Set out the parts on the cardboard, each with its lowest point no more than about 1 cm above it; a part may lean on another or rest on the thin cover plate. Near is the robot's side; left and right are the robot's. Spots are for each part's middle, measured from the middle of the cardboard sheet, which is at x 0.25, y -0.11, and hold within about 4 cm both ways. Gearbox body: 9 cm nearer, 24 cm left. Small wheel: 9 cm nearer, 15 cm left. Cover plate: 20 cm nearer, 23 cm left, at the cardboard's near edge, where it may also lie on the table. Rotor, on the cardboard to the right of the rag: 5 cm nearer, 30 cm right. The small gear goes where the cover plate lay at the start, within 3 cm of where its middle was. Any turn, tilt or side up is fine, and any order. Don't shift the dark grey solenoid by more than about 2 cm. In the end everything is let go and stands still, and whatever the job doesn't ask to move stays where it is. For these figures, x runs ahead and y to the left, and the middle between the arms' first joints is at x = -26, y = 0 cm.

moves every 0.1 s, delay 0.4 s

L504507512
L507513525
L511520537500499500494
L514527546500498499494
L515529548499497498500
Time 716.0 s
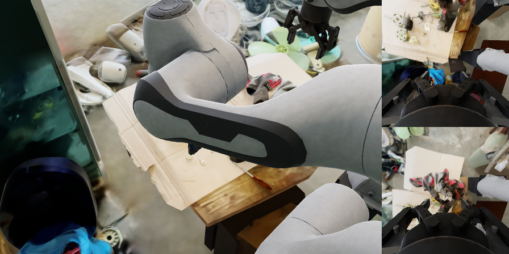C552 R581657438501600499568499426085e660571351 L494655362501600501567500426085e574571274

L514530549499497498500
L513529550500497498500
L512527550500497498500
L513527550500497498492
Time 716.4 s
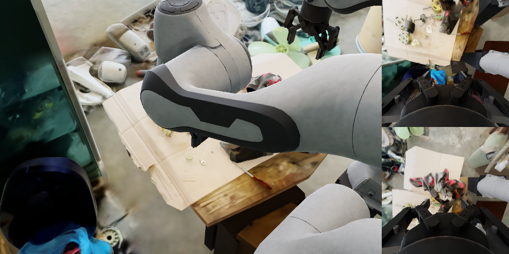C552 R581657438501600499568499426085e660571351 L497659370499600501567502426079e572570278

L513527550500497498492
L513527550500497498495
L513527550500497497500
L514528551500497497500
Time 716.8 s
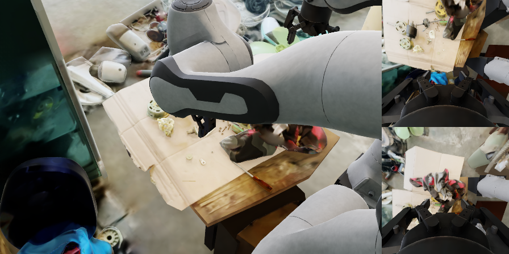C552 R581657438501600499568499426085e660571351 L501665380498600501568502427079e566566285

L514528550500497497500
L514529551500497497493
L514529551500497498493
L513529550500497498495
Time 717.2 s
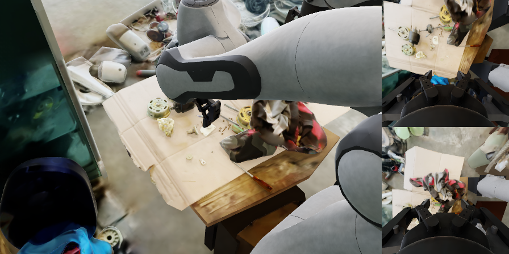C552 R581657438501600499568499426085e660571351 L505672394498600500569502427071e559564296

L511532549499497499500
L510535547499497500500
L509536545
L508542540499498500495
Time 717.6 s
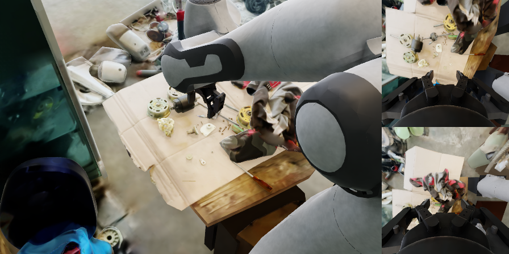C552 R581657438501600499568499426085e660571351 L509678405499600501570501428064e553564306

L506547535499498500495
L505550530
L503553523
L502554517
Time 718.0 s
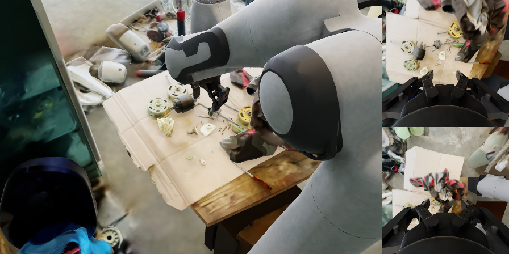C552 R581657438501600499568499426085e660571351 L513686418500600501571501430063e546566318

L501551512
L500541509
L499535508
L498529508
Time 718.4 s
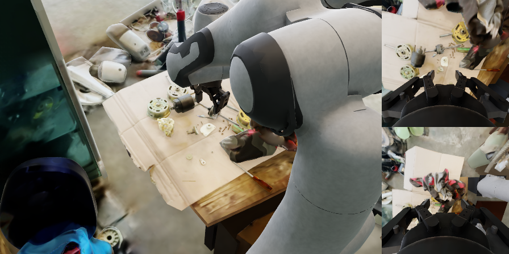C552 R581657438501600499568499426085e660571351 L515699424500600500572500430059e539570329

L498525507
L499523506
L499521506
L500519506
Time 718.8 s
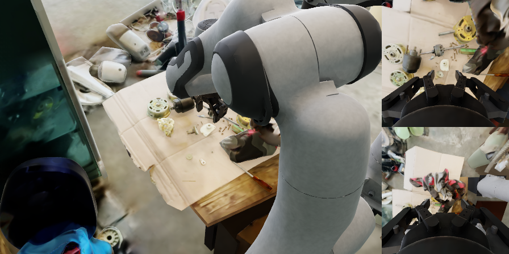C552 R581657438501600499568499426085e660571351 L515710425500600499572499431059e535574336

L500518506
L499518505
L499518505
L499516505
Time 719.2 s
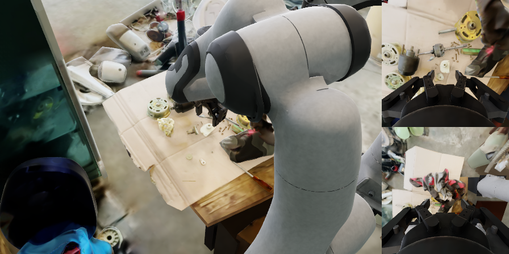C552 R581657438501600499568499426085e660571351 L515715425500600499572499431059e533576339

L499513505
L499510505
L499508505
L499507505
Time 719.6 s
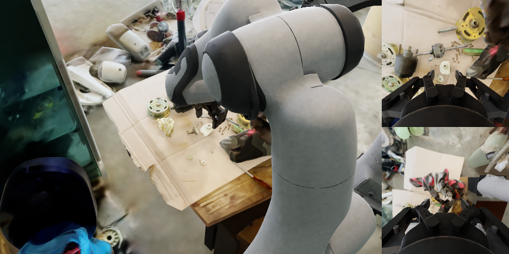C552 R581657438501600499568499426085e660571351 L515718425500600499572499431059e532577341

L500506504
L501505503
L500503502
hold
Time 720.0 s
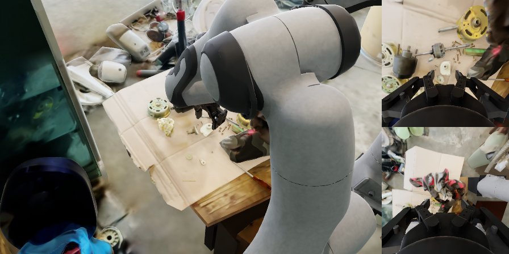C552 R581657438501600499568499426085e660571351 L515719426500600499572499431059e531578342

hold
hold
hold
hold
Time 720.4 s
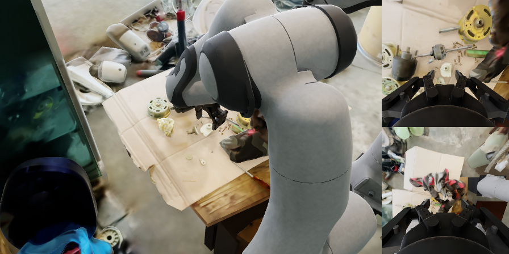C552 R581657438501600499568499426085e660571351 L515721427500600500572500431059e531579343

L501499498
L501499498
L501499498
L501499498
L501499498
L501499498
L501499498
L501499498
L500499498
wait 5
L500506498
L500514496
L500519497
L499522499
L498521502
L499518504
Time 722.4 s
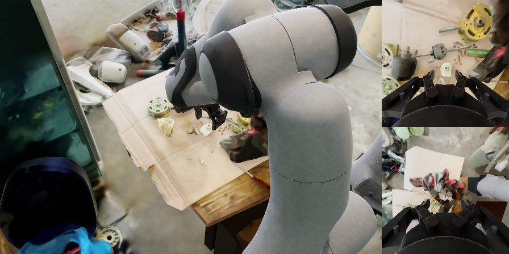C552 R581657438501600499568499426085e660571351 L515721426499600500572500431059e531579344

L499514505
L499510505
L499508506500499500494
L498507506500499500494
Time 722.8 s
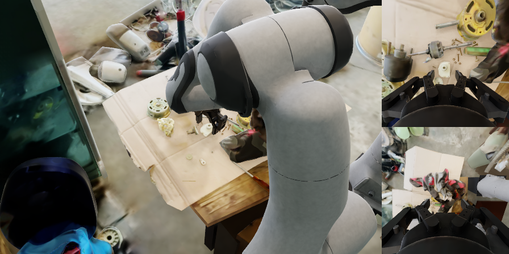C552 R581657438501600499568499426085e660571351 L515724425499600500572500431059e530579344

L499507505500499500489
L499506505500500500494
L499504504500500499460
L499501503500500499460
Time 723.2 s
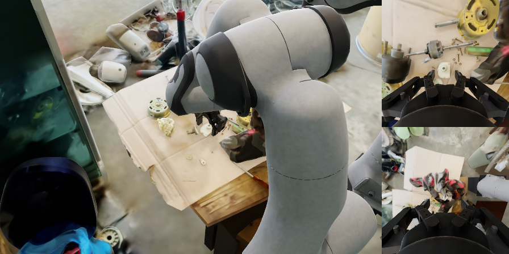C552 R581657438501600499568499426085e660571351 L515726424500600500572500431055e530580345

R491506501500505500500 L499499501500500500460
R482512502500510500500 L501500499500500499466
R470520502500517500491 L505485498499500499466
R462528502499521500491 L508471498499500499466
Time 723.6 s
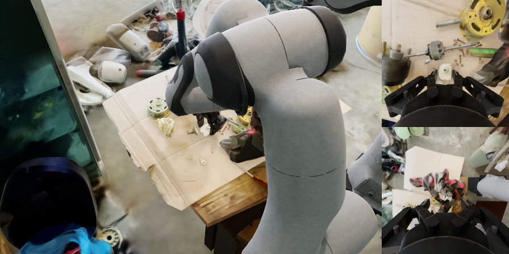C552 R581657438501600499568499426085e660571351 L515727426500600500572500431039e529581347

R468525502498517499494 L509469498
R470524503498517499495 L510460486499501499490
R470522505498517499495 L511455474499502499490
R469520505498518500500 L511453464498503499490
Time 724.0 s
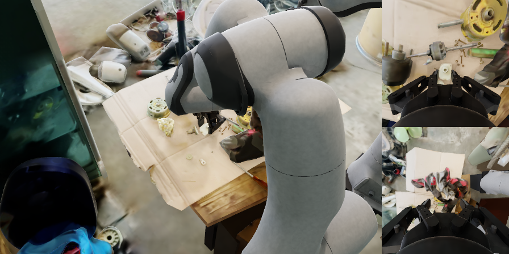C552 R577659438499600500560501420079e657570353 L515727427499600500572501431034e530581346

R468520505498518500495 L509462450498506499490
R467521504498519500495 L507472441498507500490
R467522505498519500500 L506482433498508500490
R474517504498514500500 L505488445498506499490
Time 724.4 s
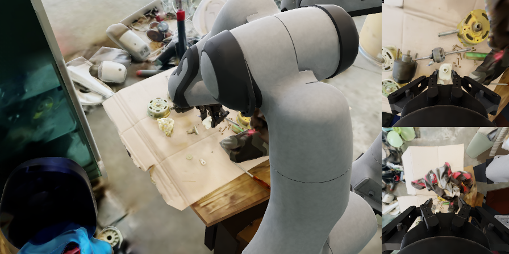C552 R568666439500600500547500412071e650567358 L517719427499600501572501431034e532578342

R474517504498514499495 L505490446500507499490
R473518504499515500495 L505490447501507500490
R470520504499517500500 L505491443501508500490
R476517503499514500500 L504491453501506500490
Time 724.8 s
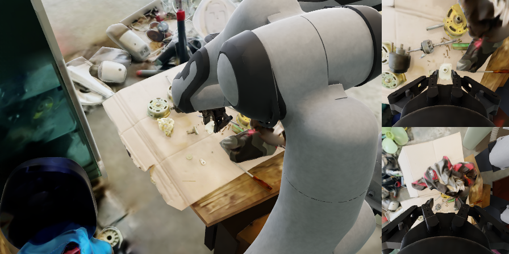C552 R560671440499600500532501405065e643565364 L518713415499600499568500426034e537572333

R475518503498514500495 L503491451502507500490
R473519504498515500495 L503491449502507501490
R470520505499517500500 L503493443502508501490
R475517504499513499500 L502493453502506501490
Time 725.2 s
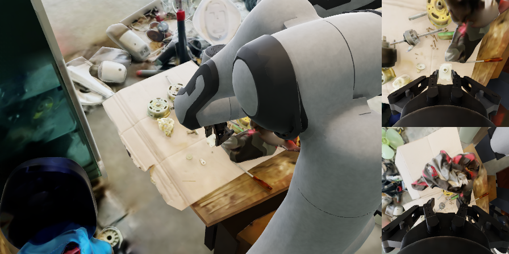C552 R553675440499600501519501402060e637564369 L519713403500600498563498422034e541568326

R474519504499514499495 L501503455502506501490
R472521506499515499495 L500514458502506501490
R470522507499517499500 L500522458501506500490
R465526507499519499495 L500531466501504500490
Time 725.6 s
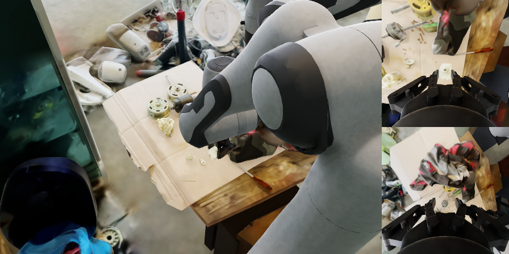C552 R547679441499600500505500400055e632564375 L520713392501600498558498419034e545566319

R460529508499522499495 L499536476
R467525507500517499500 L499530486
R464527506499518499495 L499526491
R461528506499520499495 L500521494
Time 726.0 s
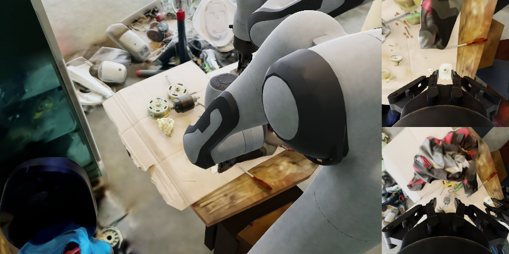C552 R541683441499600500493500400050e627564380 L520716383500600499554499416034e547565315

R467523505499517499500 L499514496
R464525504499518499495 L499508497
R465526504500518499495 L499504498
R466525504500517499500 L499501498
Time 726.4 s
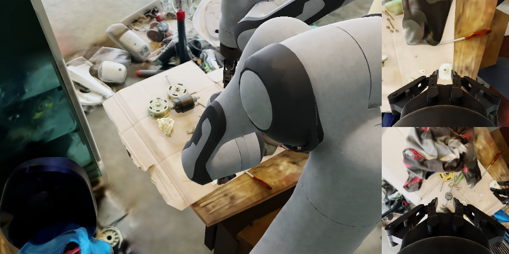C552 R531690443499600500472500404041e618567389 L520725378500600500552500414034e541567322

R473527503500512499500 L499501498
R480527504500509499500 L499501498
R487525504500506499500 L499501498
R490522504500505500500 L499501498
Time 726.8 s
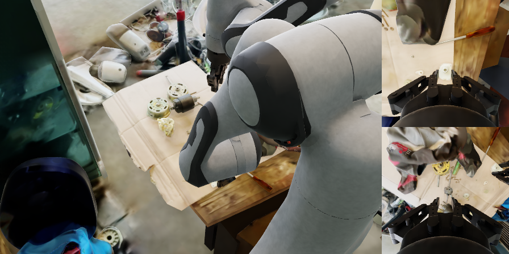C552 R523695444499600500458500409034e612570396 L520727378500600500552500414034e538568325

R492519504500504500500 L499501498
R493516503501503500500 L499501498
R493515503501503499500 L499501498
R493514502501503499500 L499501498
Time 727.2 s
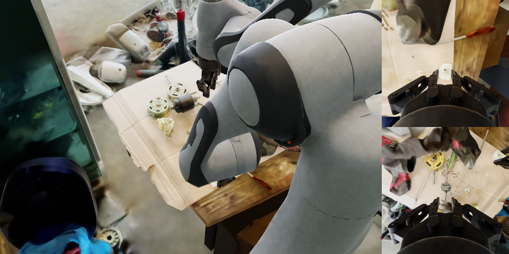C552 R517702444499600500449500414034e606574401 L520727378500600500552500414034e538568325

R493514502500503499500 L499501498
R494512502 L499501498
R495510502 L499501498
R495508502 L499501498
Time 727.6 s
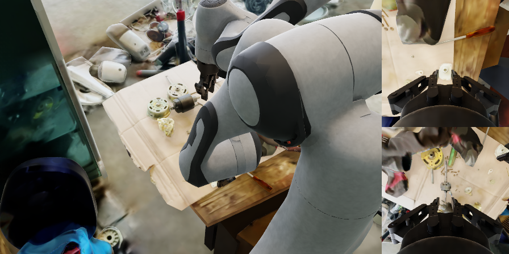C552 R516705445499600500447499415034e604575403 L520727378500600500552500414034e538568325

R496506502 L499501498
R496505501 L499501498
R498503501 L499501498
L499501498
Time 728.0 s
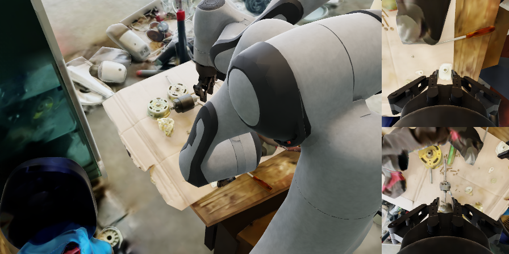C552 R515708445500600499445499416034e602577404 L520727378500600500552500414034e538568325

L499501498
L499501498
L499501498
L499501498
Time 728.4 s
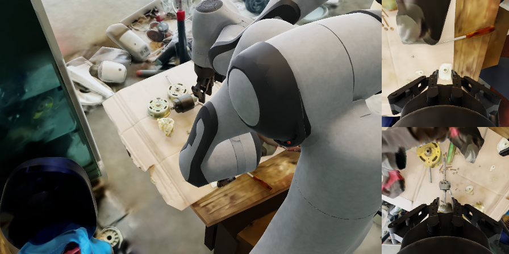C552 R514709445500600500445500417034e601578405 L520727378500600500552500414034e538568325

L499501498
R501511499 L499500498500499500524
R502523499 L499499498500499500524
R502534499 L499497498500499500524
R502540498 L499496497500499500517
R502538498 L500497496500499500508
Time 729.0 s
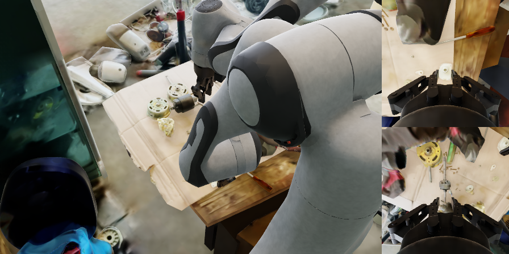C552 R514709445500600500445500417034e601578406 L520727378500600500552500414034e538568325

R502532498 L500497495
R501521499 L500497495
R499513499 L500497495
R499505500501500501495e494502495 L500497495
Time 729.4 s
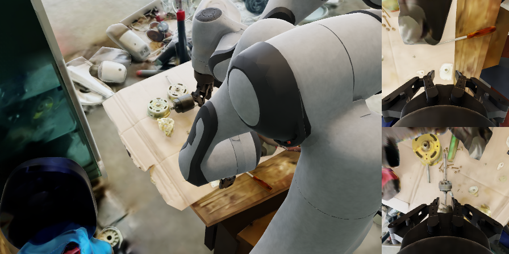C552 R514717445500600500445500417034e598581408 L520727378500600500552500414058e538568325

R498501500501500501495e495500493 L500497495
R498499500500500500493 L500497495
R499498498 L500497495
R500498498499501500492 L500497495
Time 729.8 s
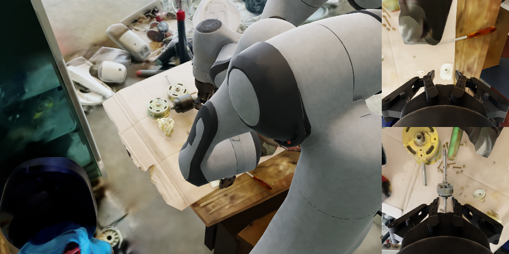C552 R515724445500600500445500417033e595584410 L520727378500600500552500415059e538568325

R500498499498501500494 L500498496
R501498499499500500476 L500499498
R501498499499499500481
R501498499499499500484
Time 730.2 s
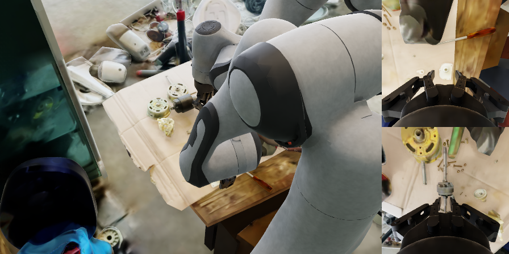C552 R515725445500600501445501417024e593584409 L520726378500600500553500415059e539568324

R501498498499499500492
R503481500500499500492 L500485500
R505464502500499500492e516481484 L500469501
R508450505 L496462512500503500500
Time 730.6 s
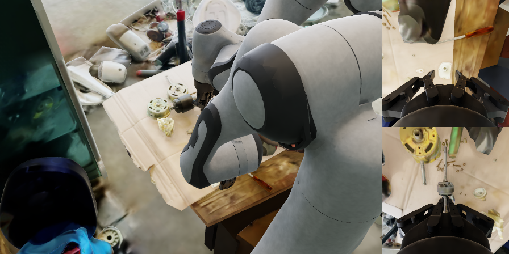C552 R514725445500600500444500417008e593584409 L520726377500600501553501415059e540567323

R511441507 L491461524501506501500
R513438507 L488465532501507501500
R514452504 L491476528500505501500
R523461509 L491488533500506500500
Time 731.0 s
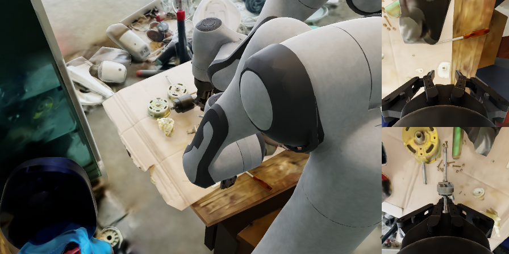C552 R514722446499600499444499417008e595583408 L520723377501600499552499415059e542567320

R531468515 L489497539500508499500
R538470521 L486502546499510499500
R534476518 L488506538498508499500
R536482520 L486509541498508499500
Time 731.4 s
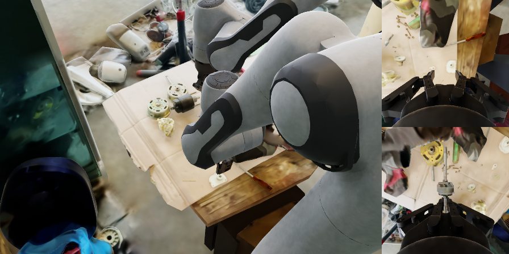C552 R515708448499600500445499417008e600577403 L518713383499600500548501412059e549565313

R539488521 L484511543498509499500
R543492524 L482511548498510499500
R537494520 L483510540498508499500
R538495522 L482511541498508499500
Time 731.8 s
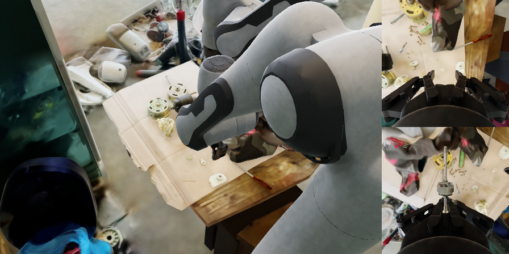C552 R522699454499600500445499417008e607573400 L515710394499600501540502408059e546565317

R539495522 L481511543498509500500
R542495525 L479511547499510500500
R535495520 L481511540499508500500
R536495522 L484516533498506500500
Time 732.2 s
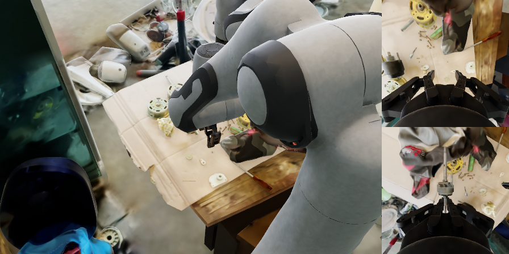C552 R532698461500600500445499417008e611572400 L513710405500600501532501405059e540568324

R536495522 L486520526498505500500
R540495525 L487522524498505501500
R533495521 L489521519498504501500
R535495522 L490517515498502501500
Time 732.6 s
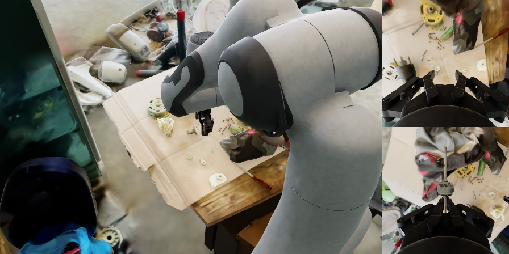C552 R541698467500600499445499417008e613571401 L510709415500600502525502403059e536570329

R536495523 L492513510
R539495525 L493510508
R533496521 L494509506
R534496522 L494508505
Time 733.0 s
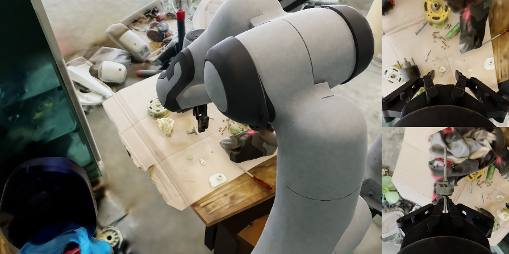C552 R551698476500600499445499417008e616570402 L508712420501600501521501402059e532573335

R535496523 L495508505
R538496526 L497506504
R531496522 L499504503
R532500523
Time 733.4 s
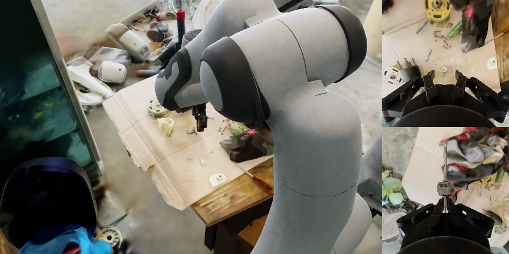C552 R561698483500600499445499417008e618570403 L507714422501600500520500402059e531575336

R531505525
R533510528 L500498499
R526510525 L500498498
R520523522 L500498498
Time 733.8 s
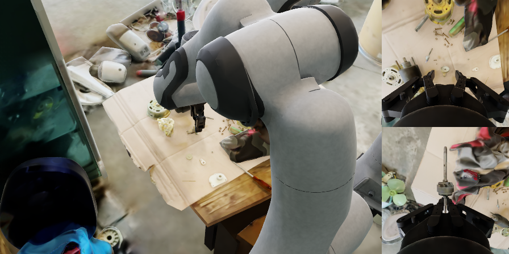C552 R571698490500600499445499417008e620570405 L506716423500600499519499402059e529576338

R513534519 L500498498
R510543517 L500498498
R507538514 L500498498
R505536512 L500498498
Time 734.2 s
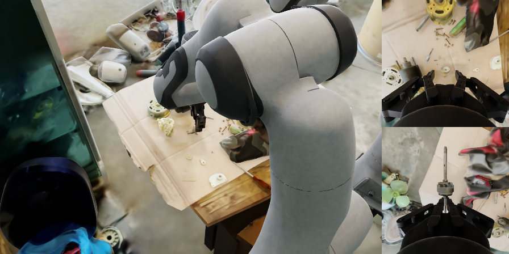C552 R580700495500600499445499417008e621571407 L506716423500600499520499402059e529576339

R502531511 L500498498
R500527510 L500498498
R500523509 L500498498
R500520509 L500498498
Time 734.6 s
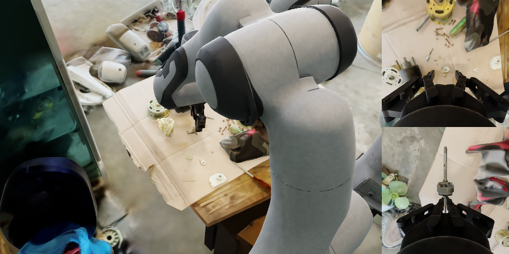C552 R584710497500600499445499417008e619574413 L506716423500600499520499402059e529576339

R499517508 L500499498
R499514508 L501500498
R499511508 L501500498
R499510507
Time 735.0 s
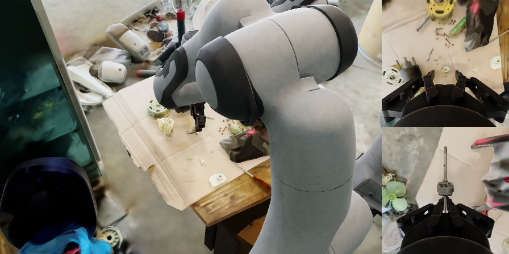C552 R584718498500600499445499417008e617578418 L506716423500600499520499402059e529576339

R499510507
R499511507
R499509507
R499507507
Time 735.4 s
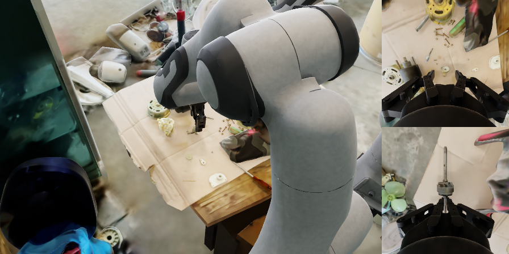C552 R584721498500600499445499417008e616579420 L506715423500600499520499402059e530576338

R499504507
R499502506
R499501505
R499501503
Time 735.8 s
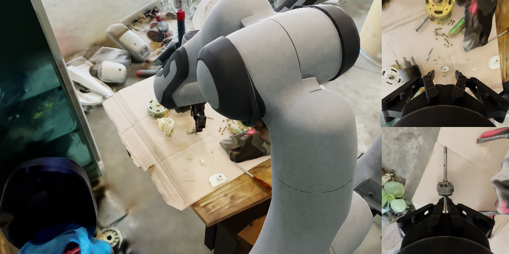C552 R584724498500600499445499417008e615581422 L506715422500600499520499402059e530576338

hold
hold
hold
hold
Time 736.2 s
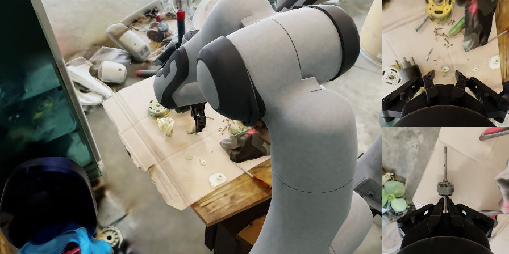C552 R584725500500600500445500417008e615581423 L506715422500600499520499402059e530576338

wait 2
R501498500500500499524 L499513501
R501497500500500499524 L498525501
R501496500500500499522 L498533502
R501495498500500499514 L497539503
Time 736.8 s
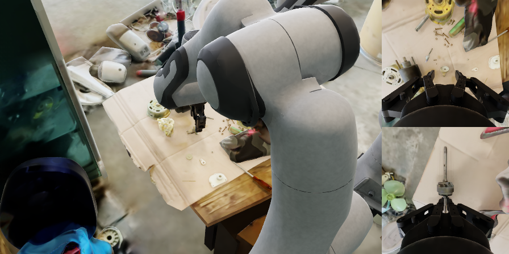C552 R584725500499600500445500417008e616582423 L506715422500600499520499402059e530576338

R502487496499500499506 L498534504
R503478495 L499526506
R503464494499500499505 L499516508502500501494
R504453493499500499505 L498509509502500501494
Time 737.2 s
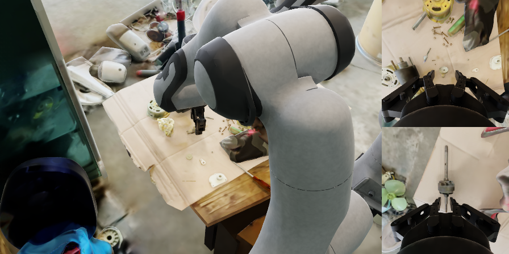C552 R583724501499600501445500417029e616581423 L506719421500600499520499402059e529577340

R505459493 L498506509
R506457491499500498517 L498506508
R507457490498500498517 L498506508
R508466489498500497513 L498506507
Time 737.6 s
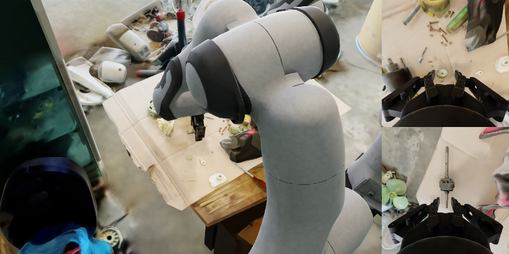C552 R583719502498600501445500417035e617580421 L506725421501600499520498402054e526580343

R508463490498501497526 L499506506500500500489
R508459491498501497521 L499504504500500500489
R508461492498501498528 L499502502500500500460
R508464492499501498520 L499500500500500500460
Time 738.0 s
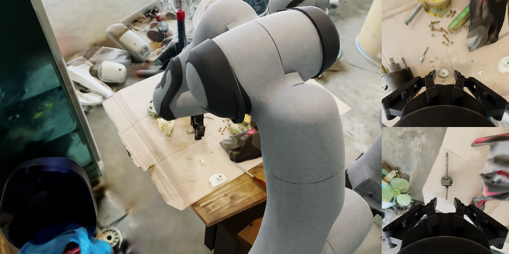C552 R582707502497600502445500416051e620575414 L506725422500600500520500402052e526580343

R508477492499502498512 L499498499500500500461
R508488492498501497500 L500497499500500500470
R508497492498501497500 L502484498500500500472
R508501492498501497500 L503470496500500500472
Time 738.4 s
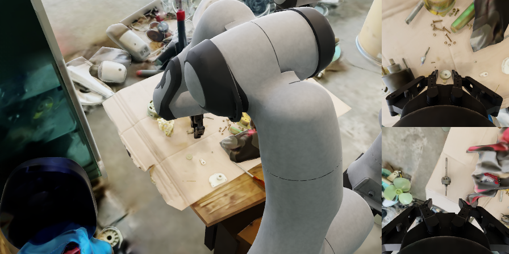C552 R582696502497600501446500416077e623572409 L506727423500600500520500402035e525581345

R507501493498502497500 L515468486500500500472
R507501493498502497500 L526470475
R506501494499502498500 L534476464
R503500496 L530483465497499498490
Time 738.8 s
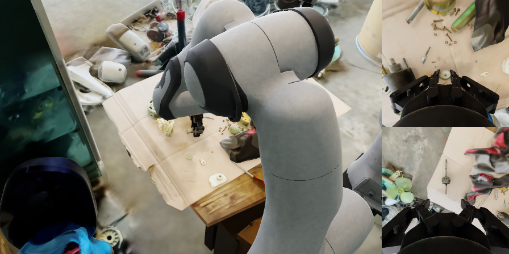C552 R582691502497600502446500416085e624570406 L505726424500600500520500402029e526581344

R501500496 L524494469
R500499496 L518503475
R500499496 L516509479
R500499497 L514510483
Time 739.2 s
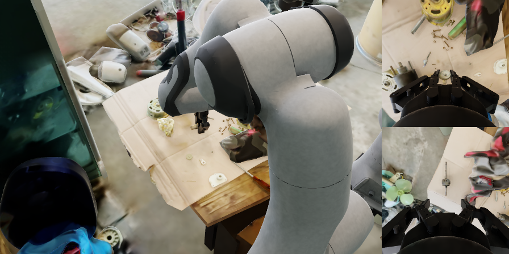C552 R584692501499600500445500416085e624570406 L510720421499600502519502402029e529577340

L512510486
L510509489
L507508491
L505509493
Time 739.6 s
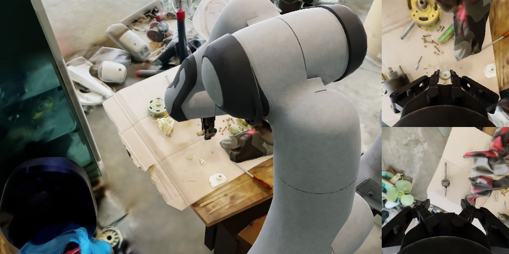C552 R584692500500600500444500417085e624570405 L514721416499600500519500402029e532575338

L503510494
L502511494
L502509495
L502507495
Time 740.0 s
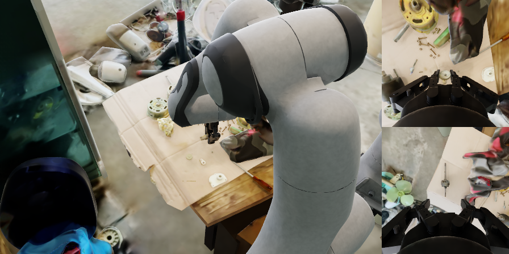C552 R584691500499600500444500417085e624570405 L517723414500600500520500402029e532575338

L502504496
L502502496
L502501496
L502501496
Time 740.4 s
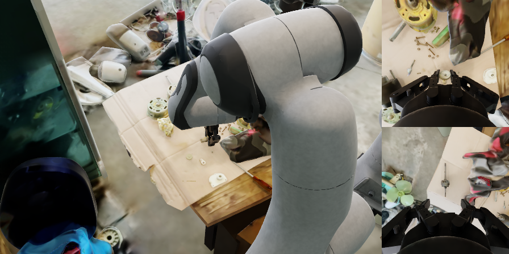C552 R584691500500600500444500417085e624570405 L517726413500600500520500402029e531576340

L502501496
L502500496
L501500497
L500499498
L500499498
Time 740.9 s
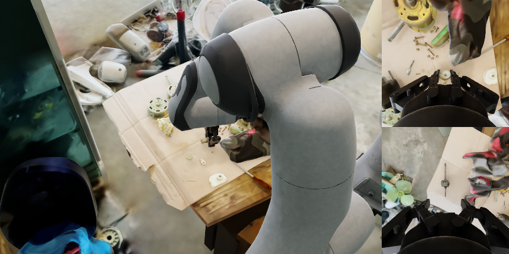C552 R584691500500600500444500417085e624570405 L517727413500600500520500402029e531577340

L500499498
L500499498
L500499498
L500499498
L500499498
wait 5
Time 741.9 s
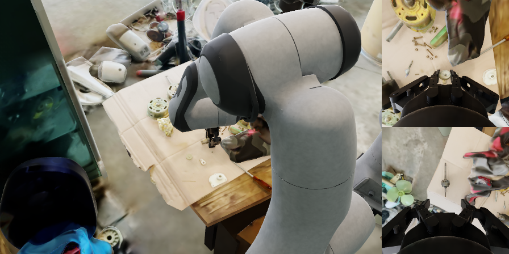C552 R584691500499600500444500417085e624570405 L518727412500600500520500402029e531577340

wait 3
L500498501500500500527
L500497501500500500527
L500495501500500500527
L500494501500500500519
L500478500500500500510
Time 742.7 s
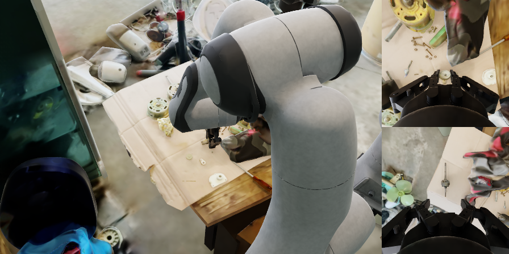C552 R584691500499600500444500417085e624570405 L518727412500600500520500402029e531577340

L500463498
L489456486499493500495
L477454474499486499500
L469467464499482499492
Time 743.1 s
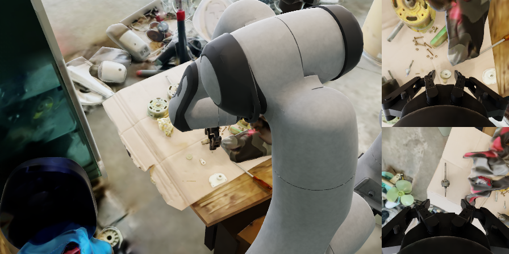C552 R584691500499600500444500417085e624570405 L517726413500600500520500402055e532576339

L469481461499482498500
L474492464499484498500
L484498474499488498500
L491505483499491498500
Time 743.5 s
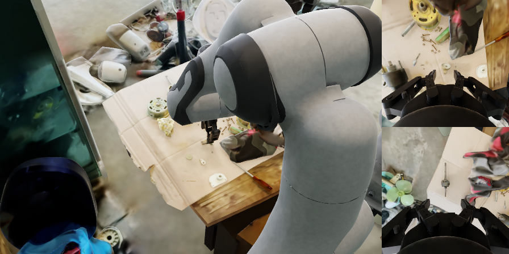C552 R584691500499600500444500417085e624570405 L513715411498600501529501404051e535571332

L496509490500492498500
L497512494500493498500
L497513496501494498500
L496514499501495498500
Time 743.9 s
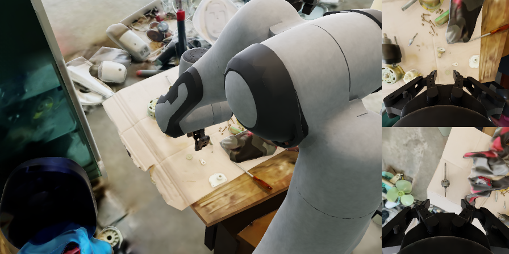C552 R584691500499600500444500417085e624570405 L504712401498600500543501410047e537568325

L496515500501496498500
L495515501501496499500
L495515501501497499500
L495514501501497499500
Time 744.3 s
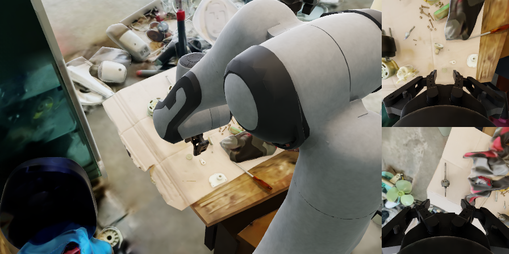C552 R584691500499600500444500417085e624570405 L502714398499600499548500412047e537568325

L496512502
L497510503
L498508504
L498507504
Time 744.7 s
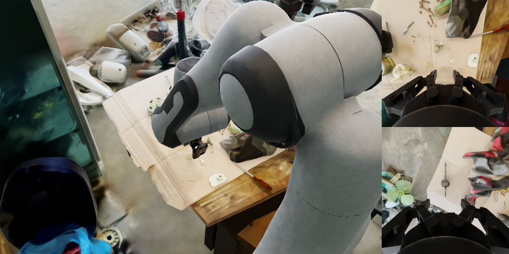C552 R584691500499600500444500417085e624570405 L501716396499600499551499414047e535569326

L498507504
L498507504
L499505503
L499503504
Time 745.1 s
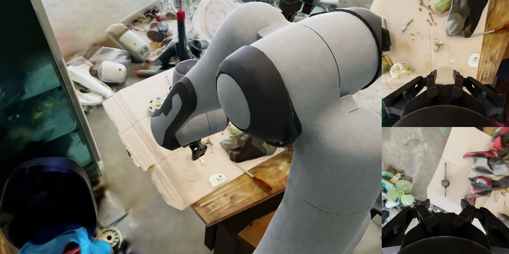C552 R584691500499600500445500417085e624570405 L501717396499600499552499415047e535569326

L500500504
L500499504
L500498502
hold
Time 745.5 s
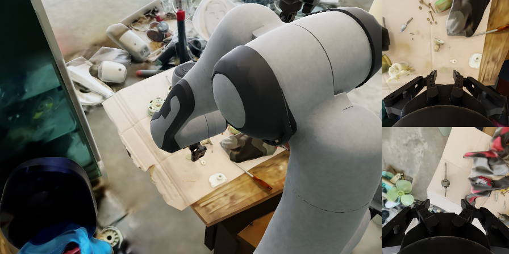C552 R584691500499600500444500417085e624570405 L501719396500600499553500415047e533570327

hold
hold
hold
hold
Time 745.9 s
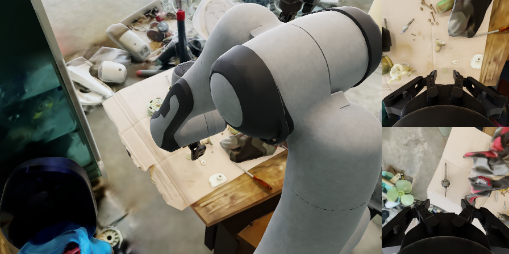C552 R584691500499600500444500417085e624570405 L501719397500600500552500415047e533570328

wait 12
L499508500
L499516500
L499521500
L498525501
L497523503
L497519505
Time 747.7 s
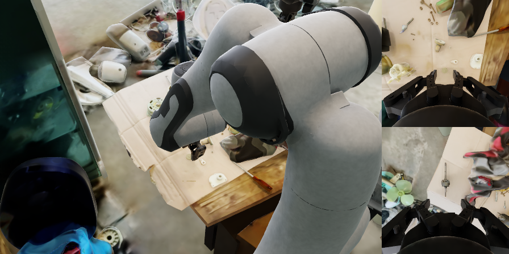C552 R584691500499600500444500417085e624570405 L501719397500600499552499415047e533571328

L497513507503500500495
L496508508503500501495
L496506509503500501493
L496505509503500501500
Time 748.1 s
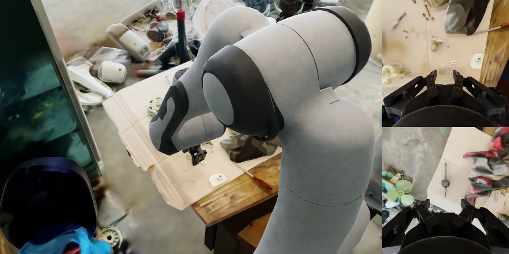C552 R584691500499600500444500417085e624570405 L501724395500600497552497415047e530572330

L496505508503500501491
L497505507502500501493
L498504505501500500465
L500502503501500500469
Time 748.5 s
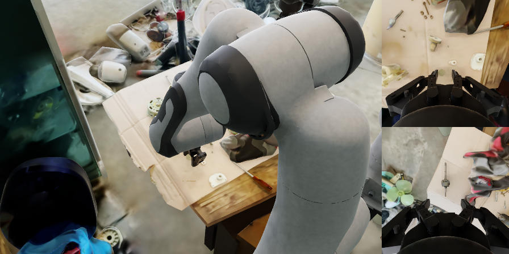C552 R584691500499600500444500417085e624570405 L501725395501600497552497415040e529573332

L500500502500500500473
L500499500500500500482
L501485503500500500483
L501472505500500500483
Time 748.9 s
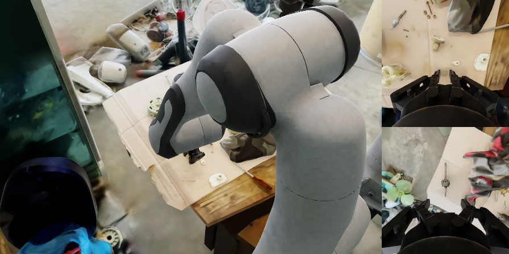C552 R584691500499600500444500417085e624570405 L500726397500600499552500415027e529574333

L503454512500497500483
L507438516499495499490
L514440522499489499490
L520448527498484499490
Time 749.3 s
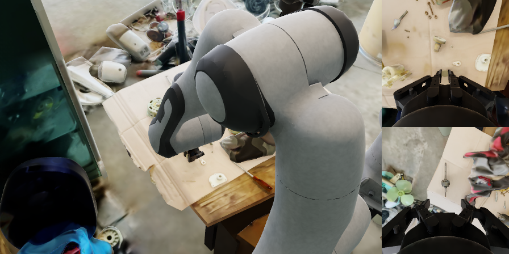C552 R584691500499600500444500417085e624570405 L500726398499600500552500414017e529573333

L521465520498485498490
L523480521498483497490
L523490523498480497490
L524497528497477497490
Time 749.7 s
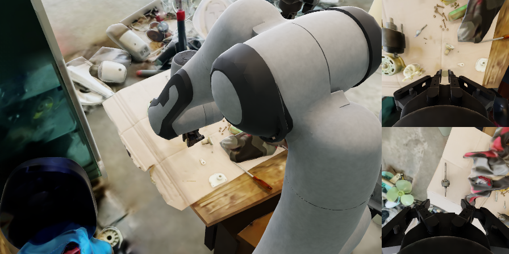C552 R584691500499600500444500417085e624570405 L500713405498600502557502418017e534570328

L525502534497476497490
L523516533497478497490
L519527529497481498490
L513530521496485498490
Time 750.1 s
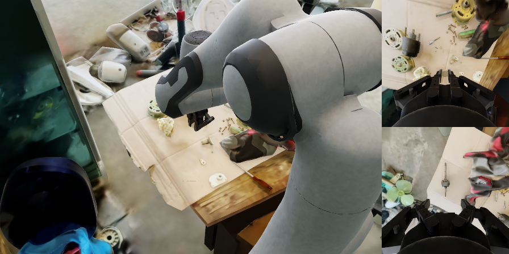C552 R584691500499600500444500417085e624570405 L504707413498600503568504427017e537569327

L506532513497490499490
L500529508498494499490
L497525504499497500490
L497520502
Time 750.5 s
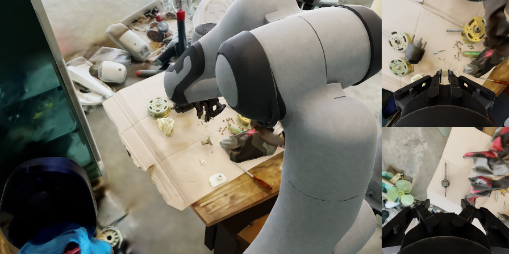C552 R584691500499600500444500417085e624570405 L512709423499600502583502444017e536572334

L498515502
L499510503
L499507503
L499506502
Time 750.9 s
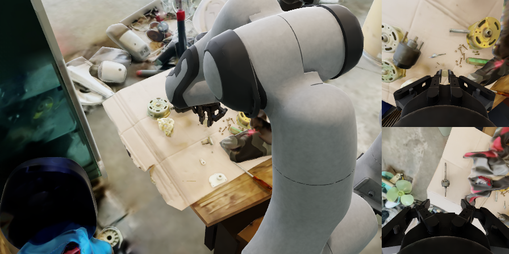C552 R584691500499600500444500417085e624570405 L514719426500600500587499451017e532577342

L499506502
L499507501
L499504501
L499502501
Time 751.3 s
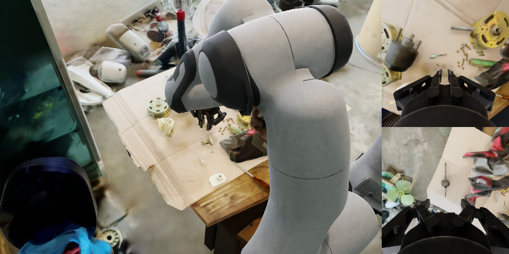C552 R584691500499600500444500417085e624570405 L514724426500600499588499452017e531580346

hold
hold
hold
hold
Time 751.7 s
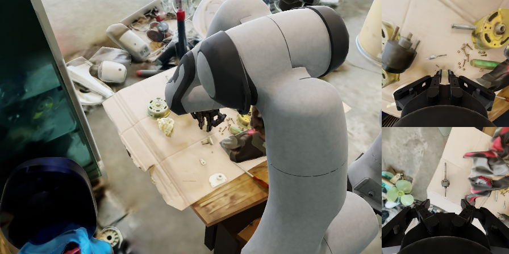C552 R584691500499600500444500417085e624570405 L514726426500600499588500452017e530581347

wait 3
L499499501501499500527
L499498501501499500527
L499497501500500500526
L500494499500500500518
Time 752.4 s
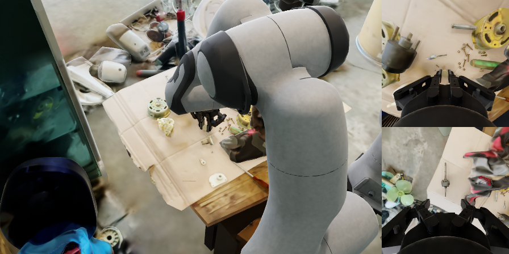C552 R584691500499600500444500417085e624570405 L514726426500600499588500452017e530581347

L500477499500500500509
L500461498
L499439497
L499421493498499499500
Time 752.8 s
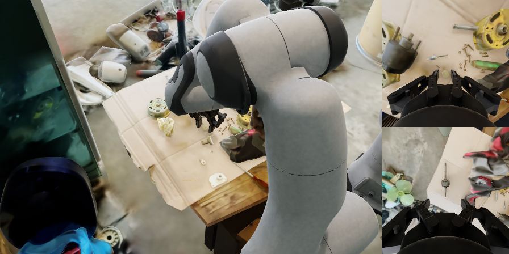C552 R584691500499600500444500417085e624570405 L513727427500600500588500452039e530581347

L485417491498495498511
L470420489498491498511
L460443487498489497522
L456465486498488497514
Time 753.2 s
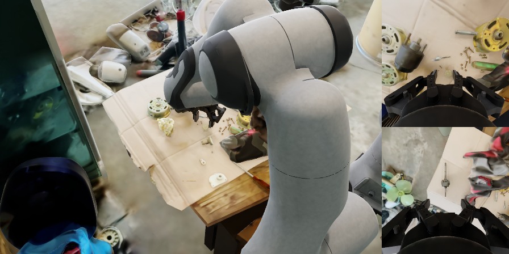C552 R584691500499600500444500417085e624570405 L512723429499600502588502452044e531580346

L457483488497488496513
L474492490497492495500
L477501494497491495511
L478508497498491495511
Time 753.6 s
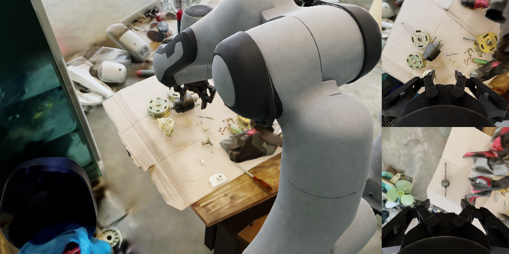C552 R584691500499600500444500417085e624570405 L502700430496600502592504462061e534573335

L475512498498490495508
L480510498498491495500
L489513499499494495500
L498513500499496496500
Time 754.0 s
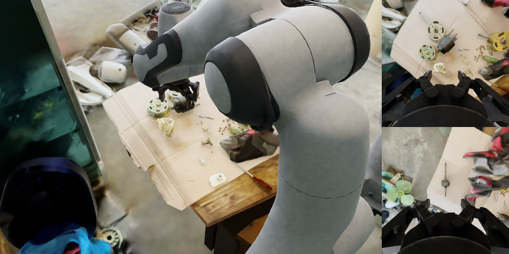C552 R584691500499600500444500417085e624570405 L489699428496600502596504471077e531574335

L504513501500497496500
L505512502500498497500
L505509502501498497500
L504506501501499497500
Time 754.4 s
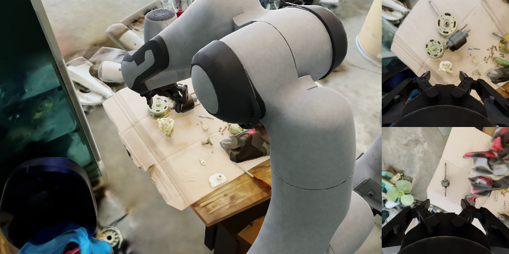C552 R584691500499600500444500417085e624570405 L481704428497600500598503478081e527577339

L503504501
L503503501
L503503501
L503502500
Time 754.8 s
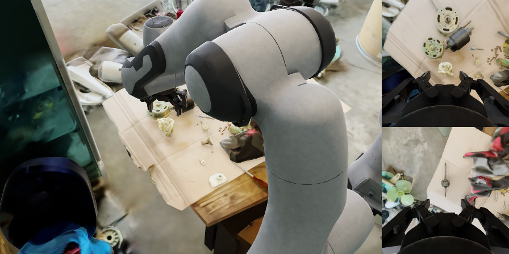C552 R584691500499600500444500417085e624570405 L481709428498600499598502480081e525579341

L503499500
L503497500
L503494500
L503493500
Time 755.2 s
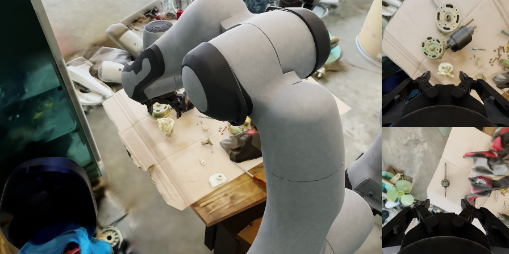C552 R584691500499600500444500417085e624570405 L481713428498600499598501480081e524581343

L504493500
L504493500
L504494500
L504494499
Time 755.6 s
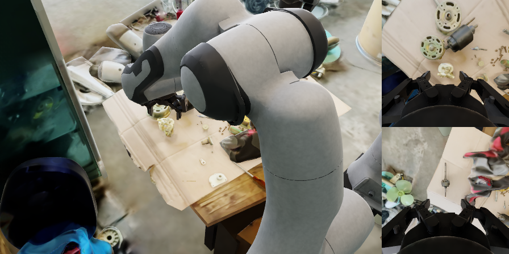C552 R584691500499600500444500417085e624570405 L481714428499600499598501480081e524581344

L504495498
L503495497
L503496497
L503497496
L503499495
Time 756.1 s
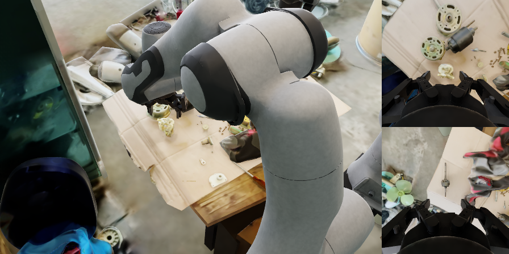C552 R584691500499600500444500417085e624570405 L481713429500600500598500481081e524581343

L502500495
L501500495
L501500497
hold
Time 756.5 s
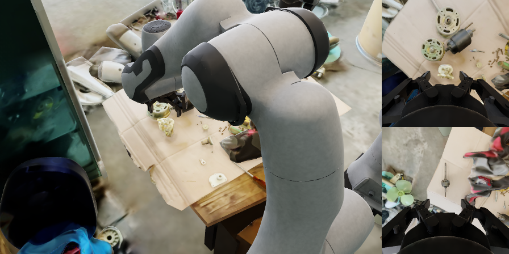C552 R584691500499600500444500417085e624570405 L481712429500600501598500480081e524581343

hold
hold
hold
hold
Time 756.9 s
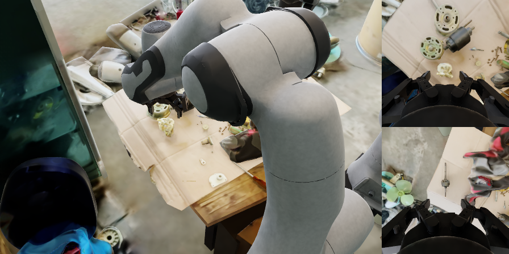C552 R584691500499600500444500417085e624570405 L482712428500600500598499480081e524581343

hold
L499515502
L499530503
L498539504
L497544506
L495538508
L493529509502499502500
L492518510502499503500
L491510511502499503500
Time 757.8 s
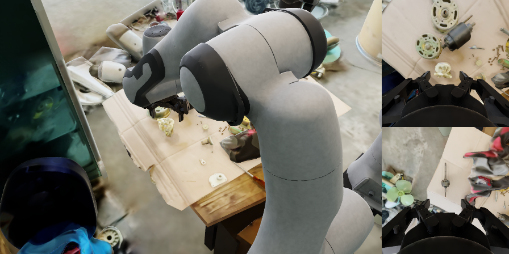C552 R584691500499600500444500417085e624570405 L483717427502600498598498480081e523582344

L491506511502499503494
L492506511502500503494
L492506510502500503489
L493507508501500503493
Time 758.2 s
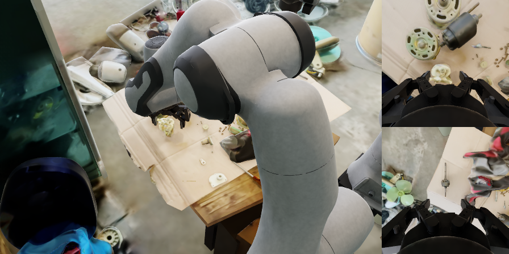C552 R584691500499600500444500417085e624570405 L484724426503600498598497480081e521585347

L495507506501500502460
L497505504500500502460
L499502502500500501460
L500499500500499501460
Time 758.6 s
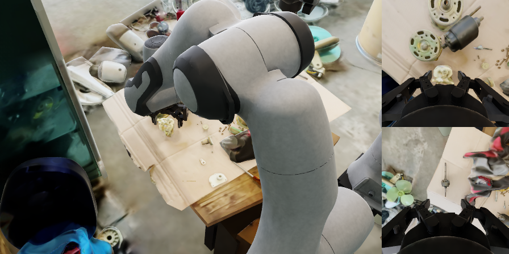C552 R584691500499600500444500417085e624570405 L482724427502600499598498481070e521585347

L500488494500499500460
L500476488500500500460
L507472476500500500460
L516469463
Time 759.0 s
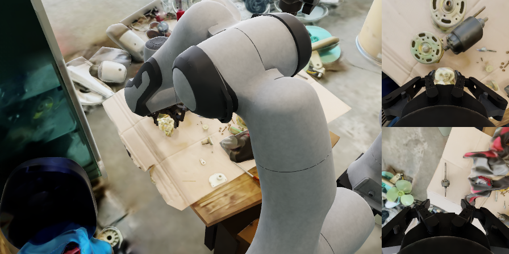C552 R584691500499600500444500417085e624570405 L482725429500600500598500480053e521587349

L522471457
L529477450
L533483448
L534487450
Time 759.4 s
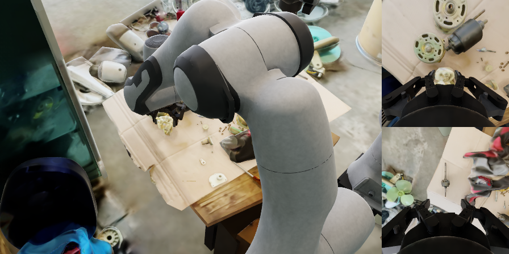C552 R584691500499600500444500417085e624570405 L481723428499600500598501481053e522585347

L536490450
L537490451
L536490454
L528490464
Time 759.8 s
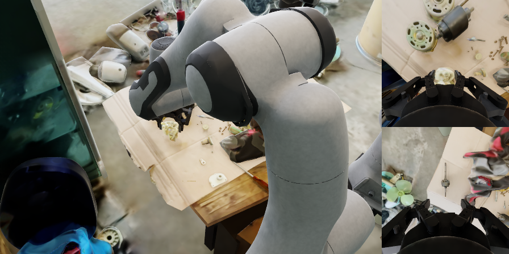C552 R584691500499600500444500417085e624570405 L485719420499600499598501481053e525579341

L523497471
L518503478
L516508481
L515509483
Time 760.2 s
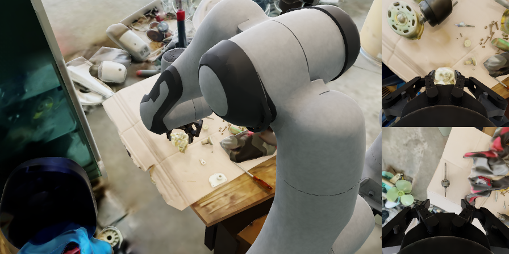C552 R584691500499600500444500417085e624570405 L493719408499600499598501480053e530574335

L513509486
L512508488
L510506490
L509507492
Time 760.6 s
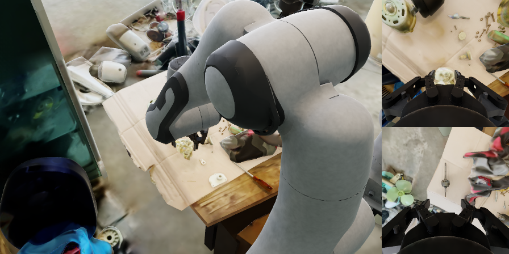C552 R584691500499600500444500417085e624570405 L497720402499600499598501480053e532573333

L507508493
L506510493
L506508493
L505506493
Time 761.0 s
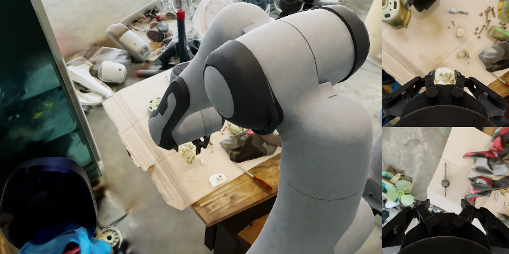C552 R584691500499600500444500417085e624570405 L499722401499600500598501480053e531573333

L505503494
L504501494
L504501494
L504501494
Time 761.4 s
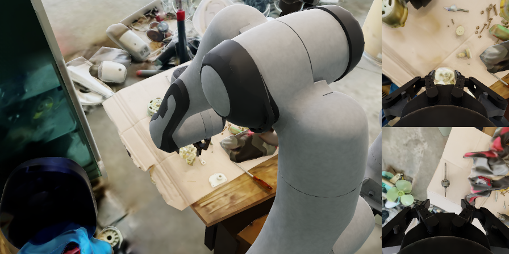C552 R584691500499600500444500417085e624570405 L499725400500600500598500480053e530574335

L504501494
L504501494
L504501494
L504500494500500500530
L504498494499500499530
L504497494499500499530
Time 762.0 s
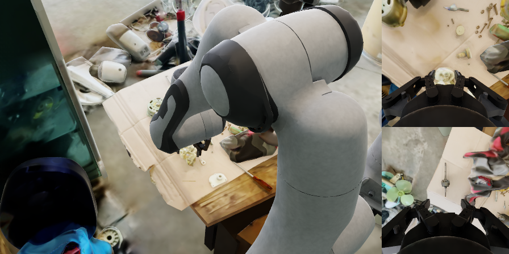C552 R584691500499600500444500417085e624570405 L499725400500600500598500480053e530574335

L503494496500500500522
L502482497500500500513
L502470498
L502453497
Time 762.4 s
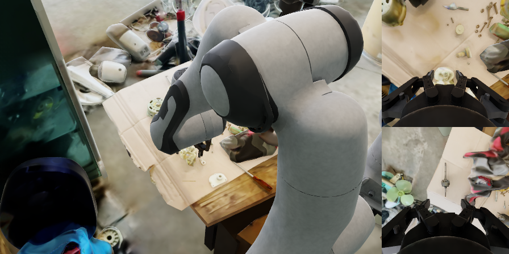C552 R584691500499600500444500417085e624570405 L500725400500600500598500480065e530574335

L504439495
L506429494
L506424492
L507426491
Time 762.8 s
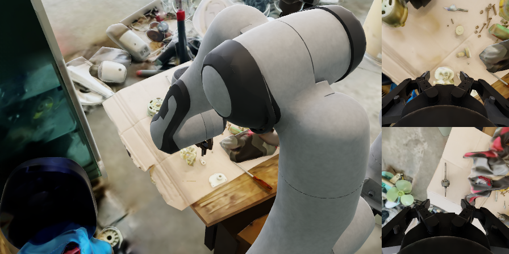C552 R584691500499600500444500417085e624570405 L499723400499600501598501481083e532573333

L507430491
L507451492499502497500
L507469493499502497500
L508485494498502497500
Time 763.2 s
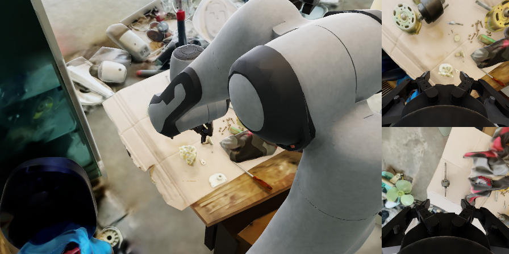C552 R584691500499600500444500417085e624570405 L499709401498600501598502482083e538568324

L508494494498502497500
L508496494498502497500
L507496495498502497500
L505495496498502497500
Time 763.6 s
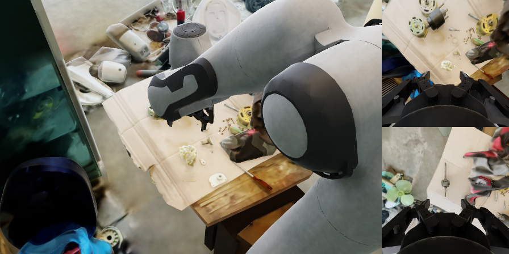C552 R584691500499600500444500417085e624570405 L499693400497600502598503483083e546565313

L503495497
L500495499
L498496500
L498498500
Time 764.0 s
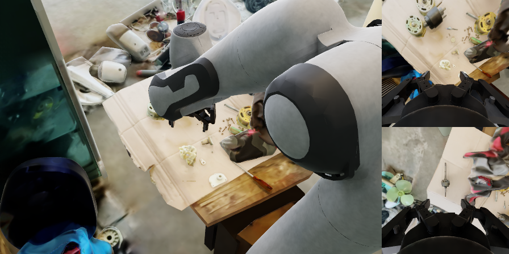C552 R584691500499600500444500417085e624570405 L500693399499600500598501481083e546564312

L498500500
hold
hold
hold
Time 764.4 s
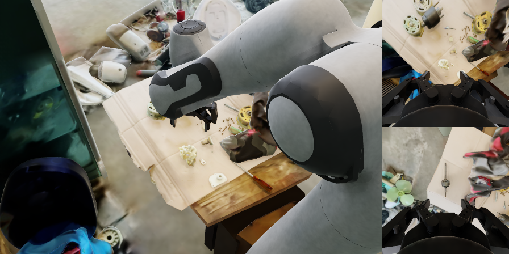C552 R584691500499600500444500417085e624570405 L501692399500600499598500480083e547564311

hold
hold
hold
hold
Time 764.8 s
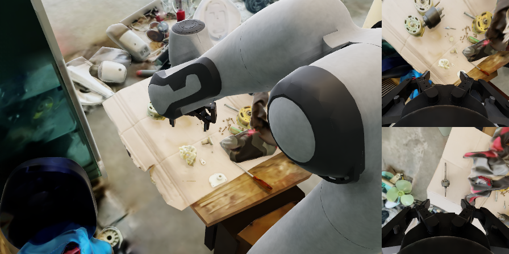C552 R584691500499600500444500417085e624570405 L500691399500600500598500480083e547564311

hold
hold
hold
hold
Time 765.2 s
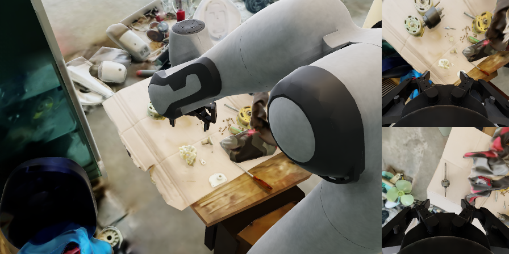C552 R584691500499600500444500417085e624570405 L500691399500600499598500480083e547564311

hold
hold
hold
hold
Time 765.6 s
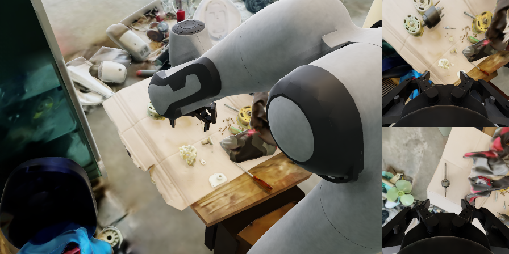C552 R584691500499600500444500417085e624570405 L501692399500600499598500480083e547564311

done
